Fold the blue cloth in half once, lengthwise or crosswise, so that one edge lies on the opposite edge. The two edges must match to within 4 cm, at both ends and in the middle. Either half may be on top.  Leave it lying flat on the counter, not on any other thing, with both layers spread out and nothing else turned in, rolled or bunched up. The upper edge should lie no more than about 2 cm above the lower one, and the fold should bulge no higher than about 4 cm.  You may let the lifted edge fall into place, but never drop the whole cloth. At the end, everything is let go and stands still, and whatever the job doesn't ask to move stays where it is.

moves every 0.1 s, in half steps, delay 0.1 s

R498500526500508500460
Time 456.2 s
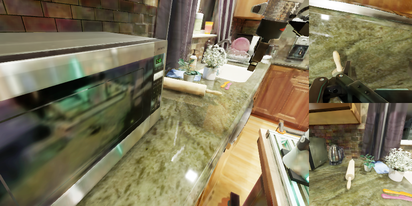C528 R595537395497599517451513414088e700473322

R493500551500516500460
R491500580502524499460
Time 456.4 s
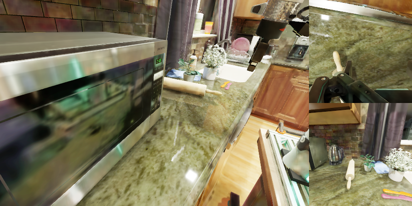C528 R595537396497599517450513414081e700472322

R485498603502528499460
R482498614502532499469
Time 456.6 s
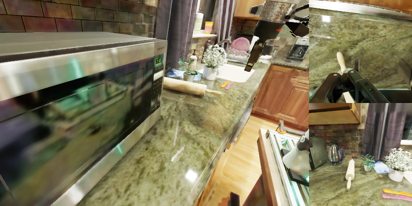C528 R595537400498599517445513417060e697470322

R481496592502524499479
R482496594504524498490
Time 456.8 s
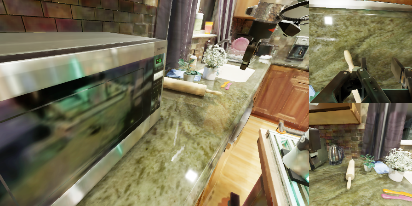C528 R594538407499599517439513421039e692467324

R480496597504526498500
R481496608504530500500
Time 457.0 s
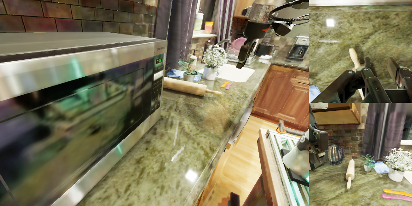C528 R593538412500599517435513425033e687464326

R484496588504524500500
R484498593504524498500
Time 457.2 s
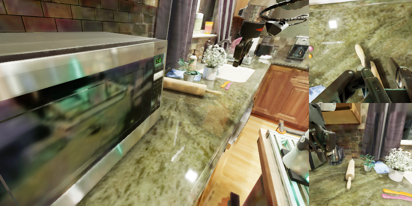C528 R592538418501599517430513430033e682461328

R482498598504526498500
R482498610504530500500
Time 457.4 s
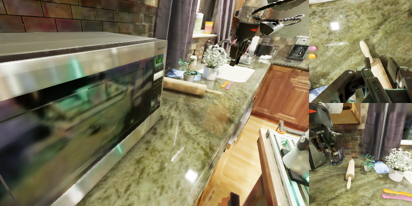C528 R592539424503598517426514434033e678459331

R485498590504524500500
R485500594504524498500
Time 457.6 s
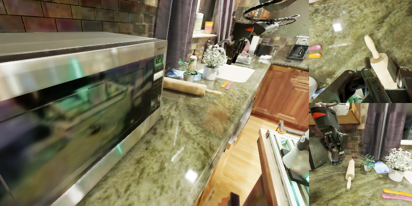C528 R591539430504598517422514439033e673457334

R482500598504526498500
R482500610504530500500
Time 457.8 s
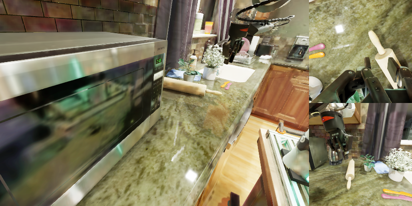C528 R590539435505598517419514443033e669456338

R484500593504524500500
R485504594504524500500
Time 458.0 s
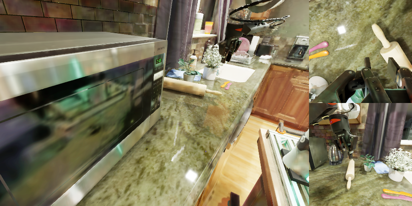C528 R589540441507598517415514449033e665455342

R483504600504526500500
R483504609506528499500
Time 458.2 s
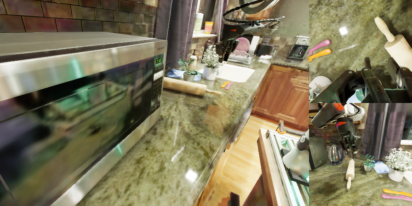C528 R589540447508598516412514454033e661454346

R486502592505522497500
R485504594505524497500
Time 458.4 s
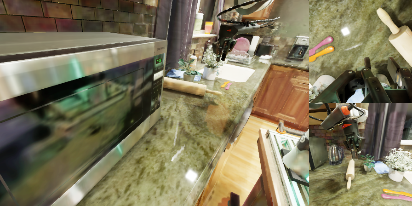C528 R588541453509598516410515460033e657454350

R483506600504526498500
R484506611504530500500
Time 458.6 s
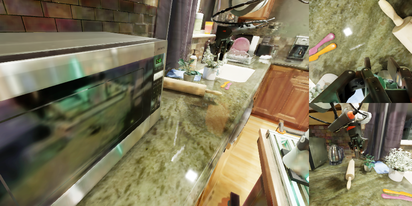C528 R587542458510598516408515465033e653454354

R487504591504524498500
R488506592504524498500
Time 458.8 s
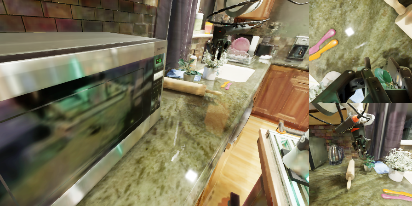C528 R586543465511598516405515472033e649454359

R487508593504526498500
R487508602504530498500
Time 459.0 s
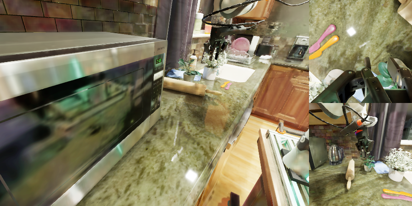C528 R585544470512598516404515477033e646455363

R491506584501524497500
R490508587501524497500
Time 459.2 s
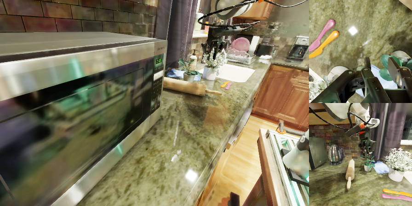C528 R584545477513598516403515484033e643457368

R489510590501526497500
R488512597499530498500
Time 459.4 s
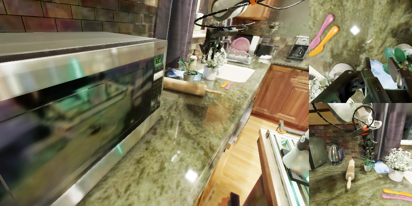C528 R584546482514598516402516489033e639459372

R490508578499524498500
R489512581497526499500
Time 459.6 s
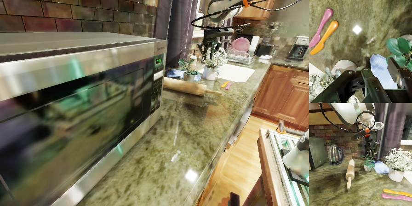C528 R583547488516597516401517495033e636461377

R486514585497528499500
R485516594498532501500
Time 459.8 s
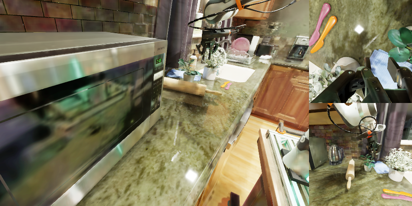C528 R583549494517597515401517501033e633464382

R487514577498524501500
R487518582498526501500
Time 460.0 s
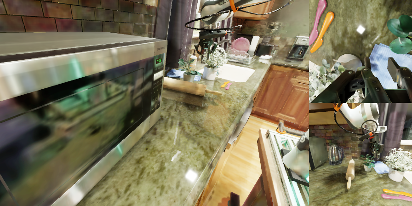C528 R583550499518597514402517508033e630467387

R487520582498528501500
R488520584500528500500
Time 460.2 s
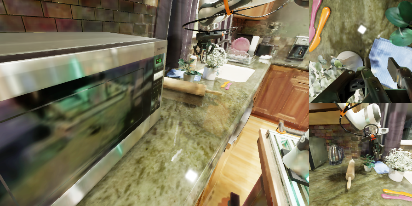C528 R582552505519597513402517513033e627471391

R489518576500524500500
R490518566500520500500
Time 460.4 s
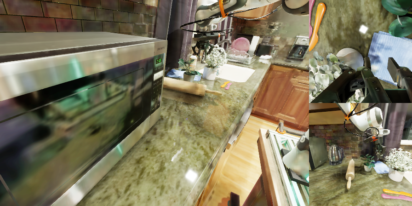C528 R582554510520597512403517520033e625475396

R490514558498518501500
R492510548498516501500
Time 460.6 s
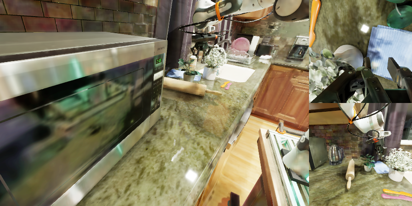C528 R582556514521597512405518524033e623480400

R493506542498514501500
R494504535499512503500
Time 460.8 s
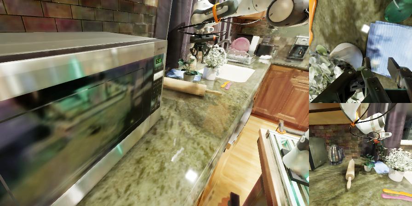C528 R581557517521597511405518527033e621484403

R495502530499512503500
R495500525499510503500
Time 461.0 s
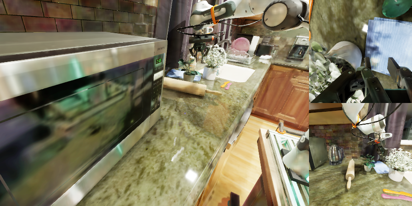C528 R581558520522597510406518529033e620487405

R497500524498510501500
R496500522498510501500
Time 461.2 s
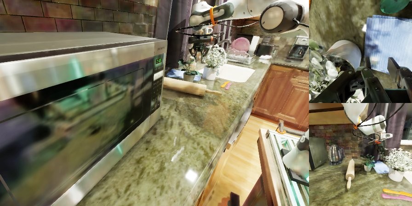C528 R581559521522597510407518531033e620489407

R496500518499508503500
R496500514
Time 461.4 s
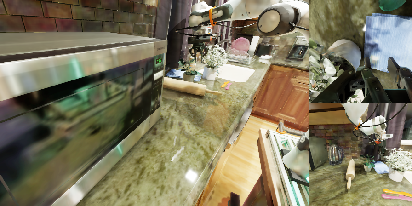C528 R581559522522597510407518533033e620491408

R498496508
R500494504
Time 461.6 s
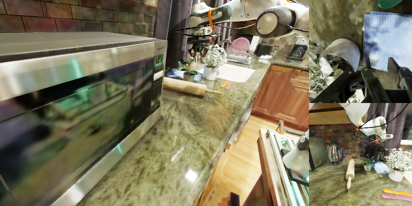C528 R581560523522597510407518533033e619492409

R501492502
R501494502
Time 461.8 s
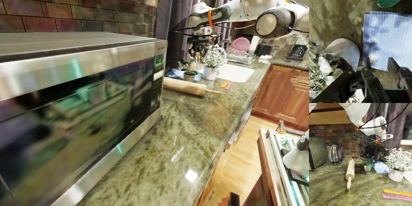C528 R580559524522597510407517534033e619493410

hold
hold
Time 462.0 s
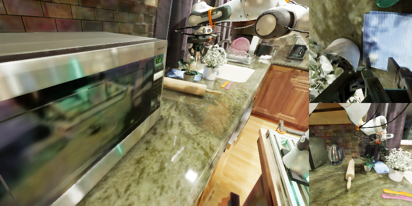C528 R581559524521597509408517534033e619493410

hold
hold
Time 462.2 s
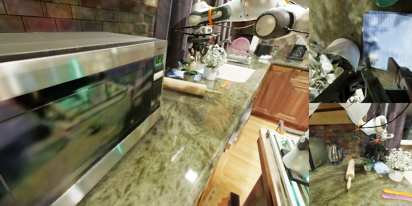C528 R581558524521597509408517535033e619494410

hold
hold
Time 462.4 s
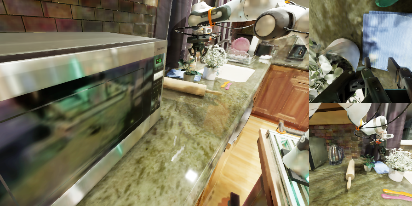C528 R581559524521597509408517535033e619494410

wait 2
R510526493
R518554488
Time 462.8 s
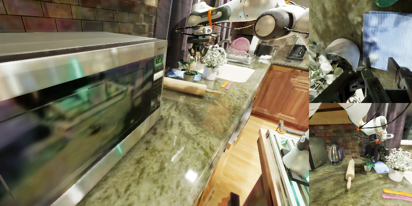C528 R581559524521597509408517535033e619494410

R518558488
R524570485502502499500
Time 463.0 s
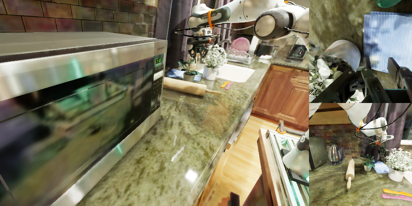C528 R582563524522597508408517535033e619494410

R525574480
R526574477
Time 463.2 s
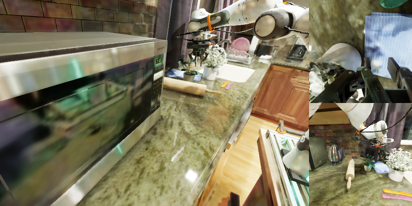C528 R583569524522597507408518536033e619494410

R526570477
R524558478503500501500
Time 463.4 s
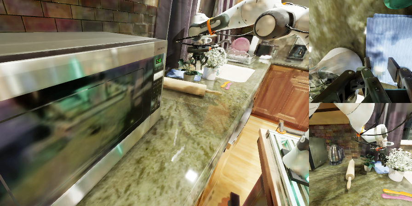C528 R585575523522597507409518536033e619494410

R521546480
R515534481
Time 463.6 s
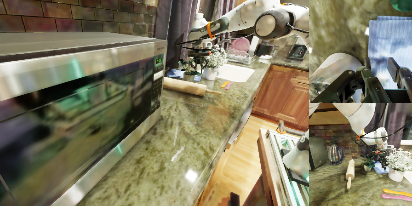C528 R586581523522597507409518537033e620493410

R511526483
R509520484
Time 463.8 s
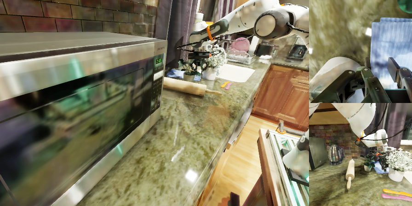C528 R587584522522597507409519537033e620493410

R509512486
R507510487
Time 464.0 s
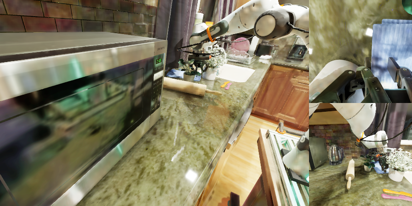C528 R588586522522597507409519537033e620493410

R507510487504500503500
R508514489
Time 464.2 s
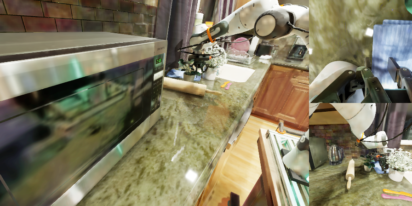C528 R588587522522597507409518537033e620493410

R508518489
R508518489
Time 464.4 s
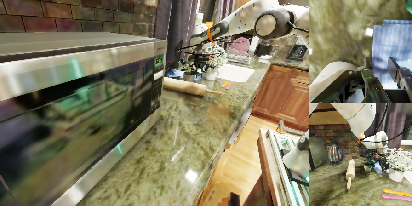C528 R588587522522597507409518538033e620493410

R508518489
R508516489
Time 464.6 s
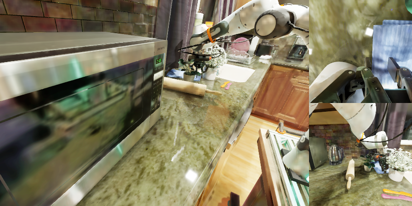C528 R588587522522597507409518538033e620493410

R508516489
R508516489
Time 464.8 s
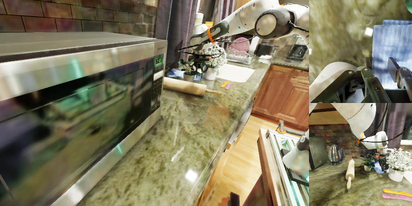C528 R588587522522597508409517538033e620493410

R507516487
R507516487
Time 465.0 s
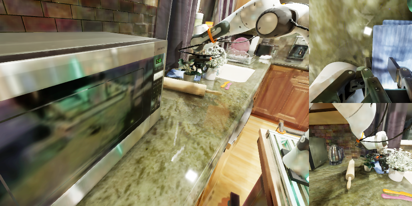C528 R588587522521597509409516538033e620492409

R507514487
R507514487
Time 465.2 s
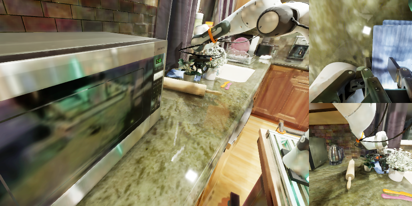C528 R588587522520597510409515538033e620491409

R507514487
R507514487495500496500
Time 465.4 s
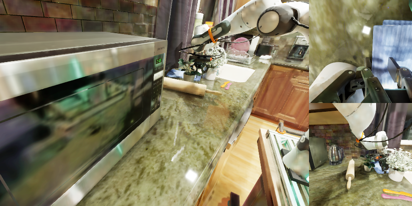C528 R588587522520598510409515538033e621491409

R507514487495500496500
R507514487495500496500
R507514487495500496500
R507514487495500496500
R507514487495500496500
R509510486495500496467
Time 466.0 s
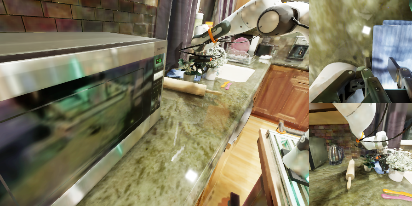C528 R588587522520598510409515538033e621491409

R510508485495500496467
R510510485495500496470
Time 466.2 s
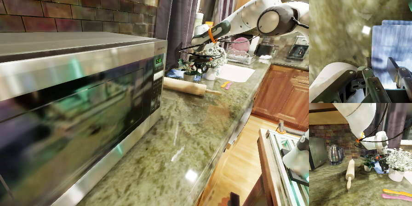C528 R589587522520597510409515538026e621490409

R507512487495500496480
R491486496497500499490
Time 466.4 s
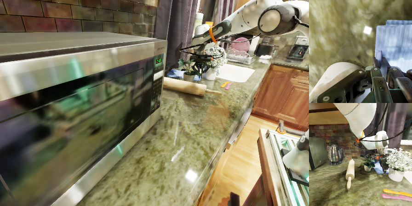C528 R590587521520597509409515538009e621490408

R480456501499502503492
R474418507499506507492
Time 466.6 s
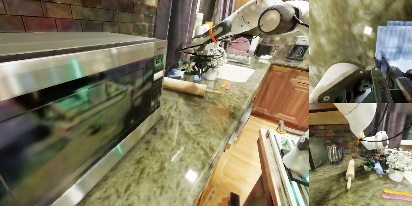C528 R590587521521597509409516538009e621490408

R467380511499510512492
R469352510500512516492
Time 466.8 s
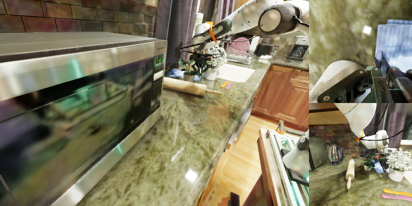C528 R589584522519598510409514540009e621489408

R475340509498512517492
R487338505498512517492
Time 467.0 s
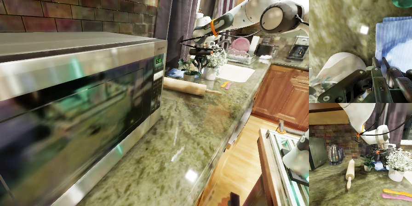C528 R587574523516598510410510543009e622487407

R492344502498512517492
R495358498498510517492
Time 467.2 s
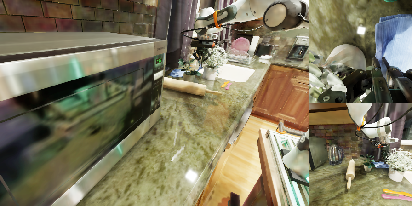C528 R587563524513599511411506546009e624485406

R495370496497510515492
R494410494497506511492
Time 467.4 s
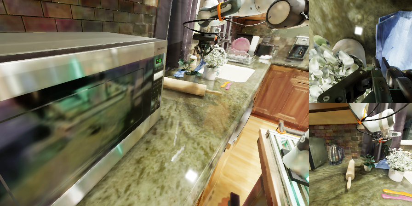C528 R587554524509599511412503548009e625483405

R492444493497504506492
R489470492
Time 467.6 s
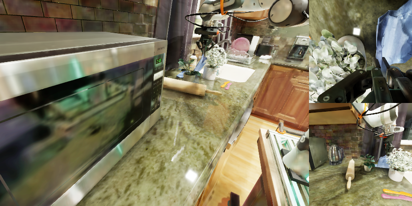C528 R588547525507599511413500550009e627482405

R486482491
R487484493
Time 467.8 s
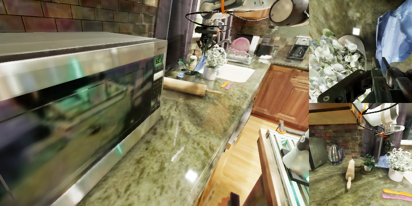C528 R588546525507599511414500550009e627482405

R487482493
R489484497
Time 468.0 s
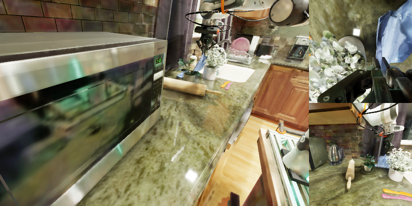C528 R587546524506599510414500550009e627482405

R492486502
R497492506
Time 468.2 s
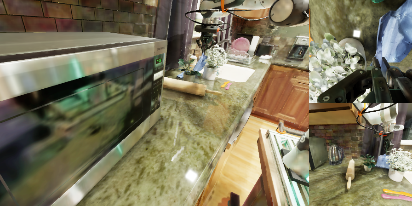C528 R586545523506599509414500550009e627482405

R499500507
R498504505
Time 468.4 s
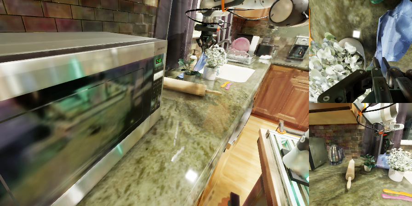C528 R586544523505599509414500550009e627483405

R499504503
hold
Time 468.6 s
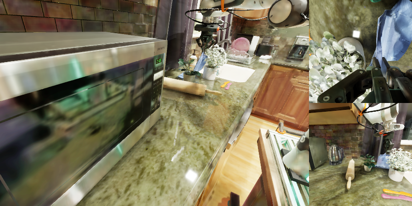C528 R586544524505599509414500550009e627483406

hold
hold
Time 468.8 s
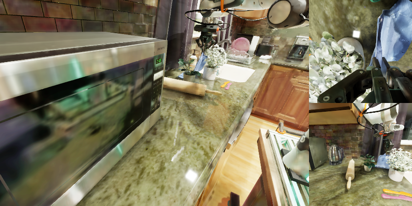C528 R586545524506599509414500550009e627484406

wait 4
R485518506505500504492
R469536514507500510492
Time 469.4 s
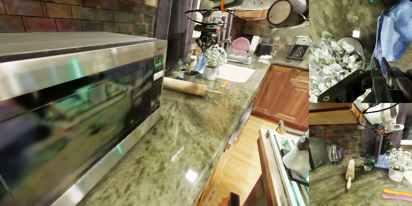C528 R586545524505599509414500550009e627484406

R451556526513502516492
R441572534516504517492
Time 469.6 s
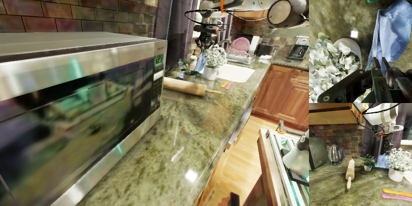C528 R584546525503599511413497550009e626484406

R448570530515504515492
R446572531515504515492
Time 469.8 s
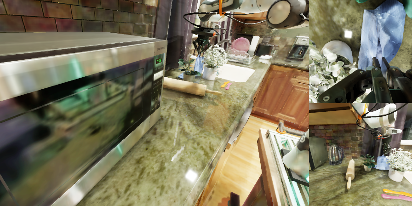C528 R580551527499599514414492550009e626484407

R444570530516506517492
R449560527516506517492
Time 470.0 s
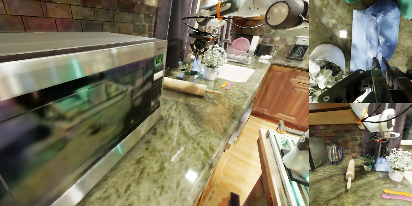C528 R576556529495599517415487551009e625486407

R446564527516506517492
R444568528516504517492
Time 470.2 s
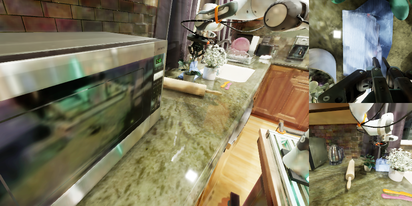C528 R572560532491598520416482551009e625487408

R450562525515504515492
R455566522515504515492
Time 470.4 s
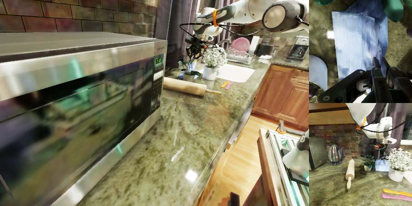C528 R568565534488597523417477551009e624488409

R463564520514504513492
R467560515514504513492
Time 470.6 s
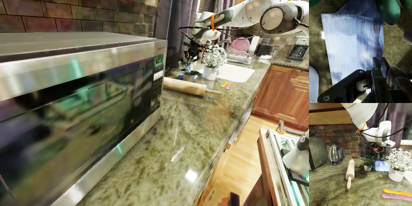C528 R565569535484595526418473551009e623490410

R473552512513504511492
R483542507508504507492
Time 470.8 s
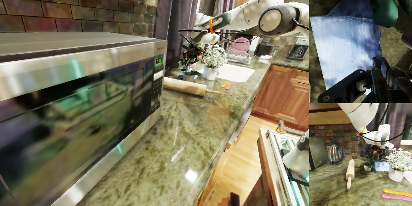C528 R563573537481594529420468551009e622491410

R490538503507502505492
R492532502507502505492
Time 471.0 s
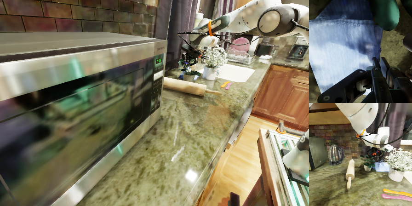C528 R561576537480593530421466551009e622492411

R494530501507502505492
R494528501507502505492
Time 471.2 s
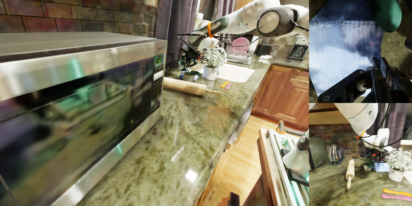C528 R561578538479593531421465551009e622493411

R496528500505502504492
R496530500505500504492
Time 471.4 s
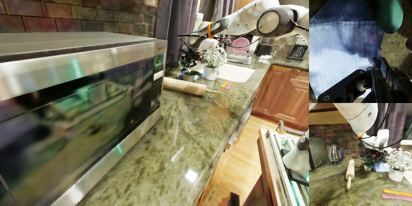C528 R561579538478592532422464551009e622493411

R496532500505500504492
R495528498505500504492
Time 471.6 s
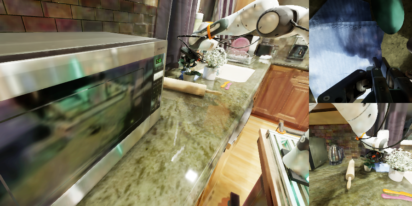C528 R560580538478592533422463551009e622493411

R497524499
R498518496
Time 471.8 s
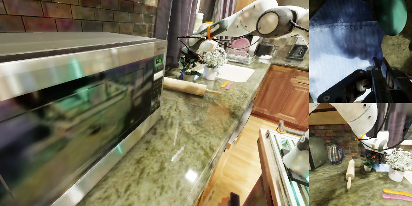C528 R560581538477592533423462551009e621493411

R498514496
R498512496
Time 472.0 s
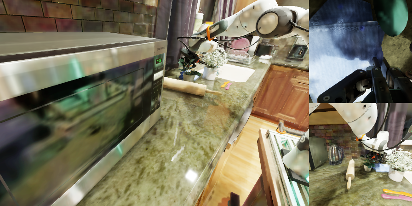C528 R560581538477591533423462551009e621493411

R498512496
R498510496
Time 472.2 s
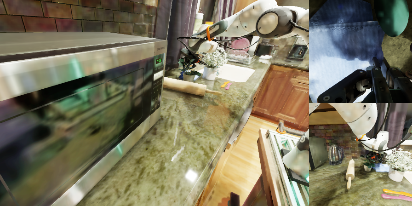C528 R560582538477591534423461551009e621493411

R500508496
R501504497
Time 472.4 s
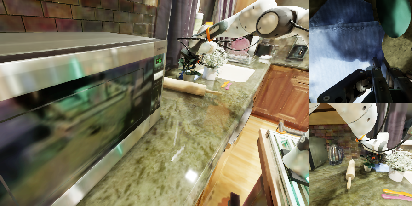C528 R560583538476591534423461551009e621493411

R501502497
hold
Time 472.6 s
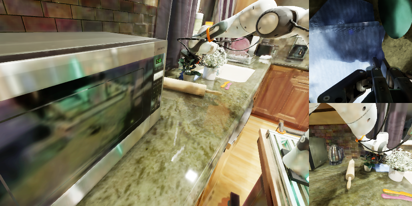C528 R560583538476591535423460550009e621493411

hold
hold
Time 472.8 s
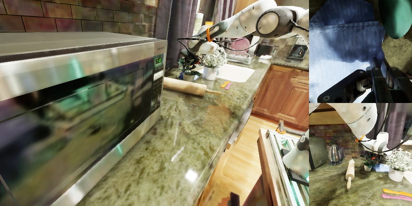C528 R560583538476591535423460550009e621493411

R501500497500500500532
R503498496500500500532
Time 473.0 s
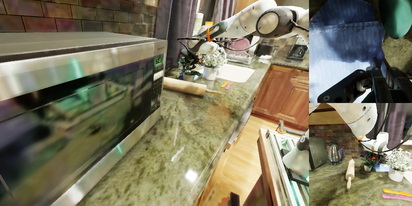C528 R560583538476591535423460550009e621493411

R503494494499500498531
R505484497502500499520
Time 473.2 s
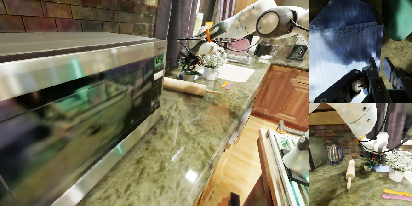C528 R560584538476591534423461550024e621493411

R515450485502500499510
R524420473
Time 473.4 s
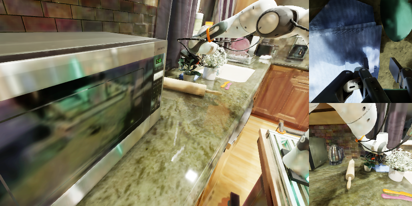C528 R559583538476591534423460550039e622493411

R535380459
R543350445
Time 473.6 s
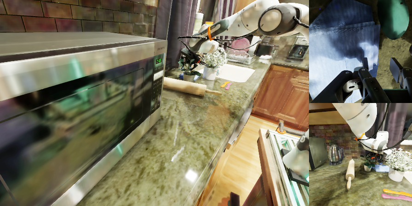C528 R560579537475590535423460550040e622490409

R551338434
R546380441495500496500
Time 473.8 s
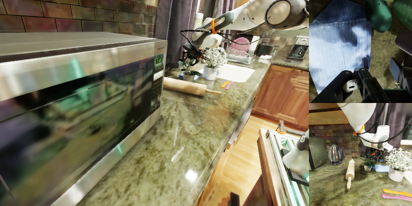C528 R561569534474589536424458549040e625484405

R549384440494500494500
R540430456496502493500
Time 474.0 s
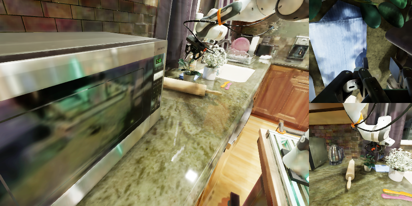C528 R564558531473589536424457549040e628477400

R531460472498502492500
R523484483498502492500
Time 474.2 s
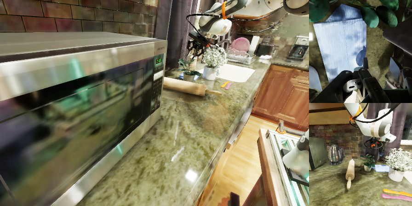C528 R566552528473589535424457549040e630474397

R519496492498502492500
R516496496498502492500
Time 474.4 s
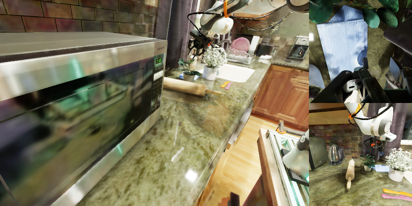C528 R566552526473590535424458549040e630473396

R513490500500502491500
R512488501499502494500
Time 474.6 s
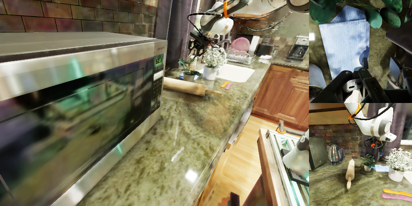C528 R567553526474590535423459549040e630473396

R504488500
R501490502
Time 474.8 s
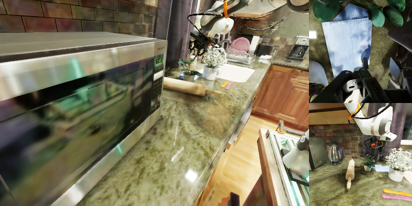C528 R568552526476591535423460549040e630472395

R499494503
R498498505
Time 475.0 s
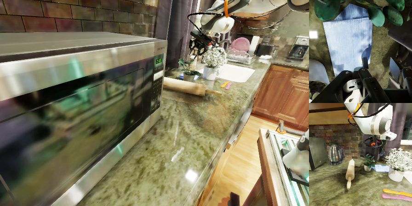C528 R568551525476591534423461550040e630472395

R498502505
R497502504
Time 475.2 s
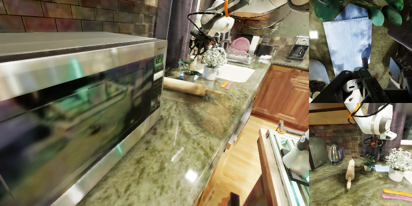C528 R568551526476591534423461550040e630472395

R497504504
R497504504
R497504504
R497504504
R497504504
R497502504
R497502504
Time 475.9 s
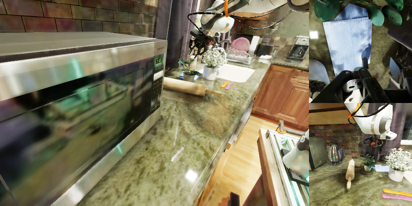C528 R568551526476591534423461550040e630472395

R497500504
hold
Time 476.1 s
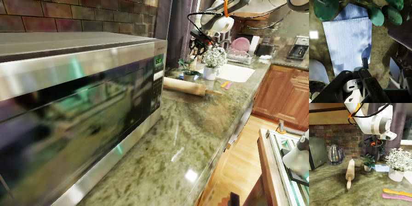C528 R568551526476591534423461550040e630472395

hold
hold
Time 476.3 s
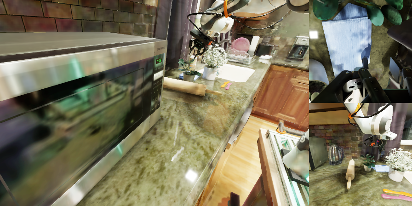C528 R568551526476591535423461550040e630473395

hold
hold
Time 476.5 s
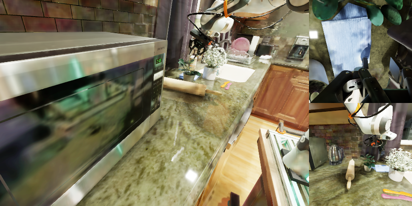C528 R568551526476591535423461550040e630473395

hold
hold
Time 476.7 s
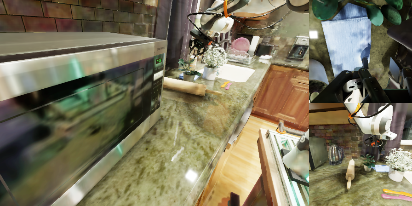C528 R568551526476591535423461550040e630473395

hold
hold
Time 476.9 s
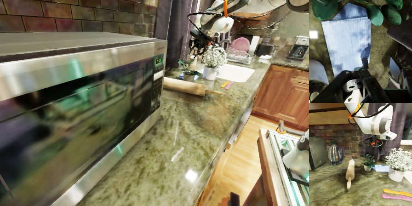C528 R568551526476591535423461550040e630473395

hold
hold
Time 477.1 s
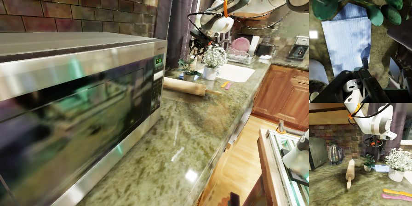C528 R568551526476591535423461550040e630473395

hold
hold
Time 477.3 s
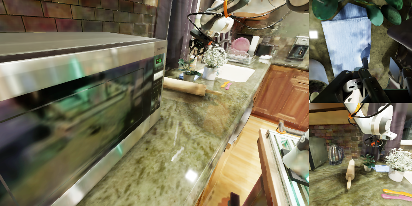C528 R568551526476591535423461550040e630473395

hold
hold
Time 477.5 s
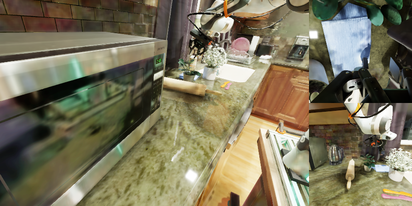C528 R568551526476591535423461550040e630473395

done
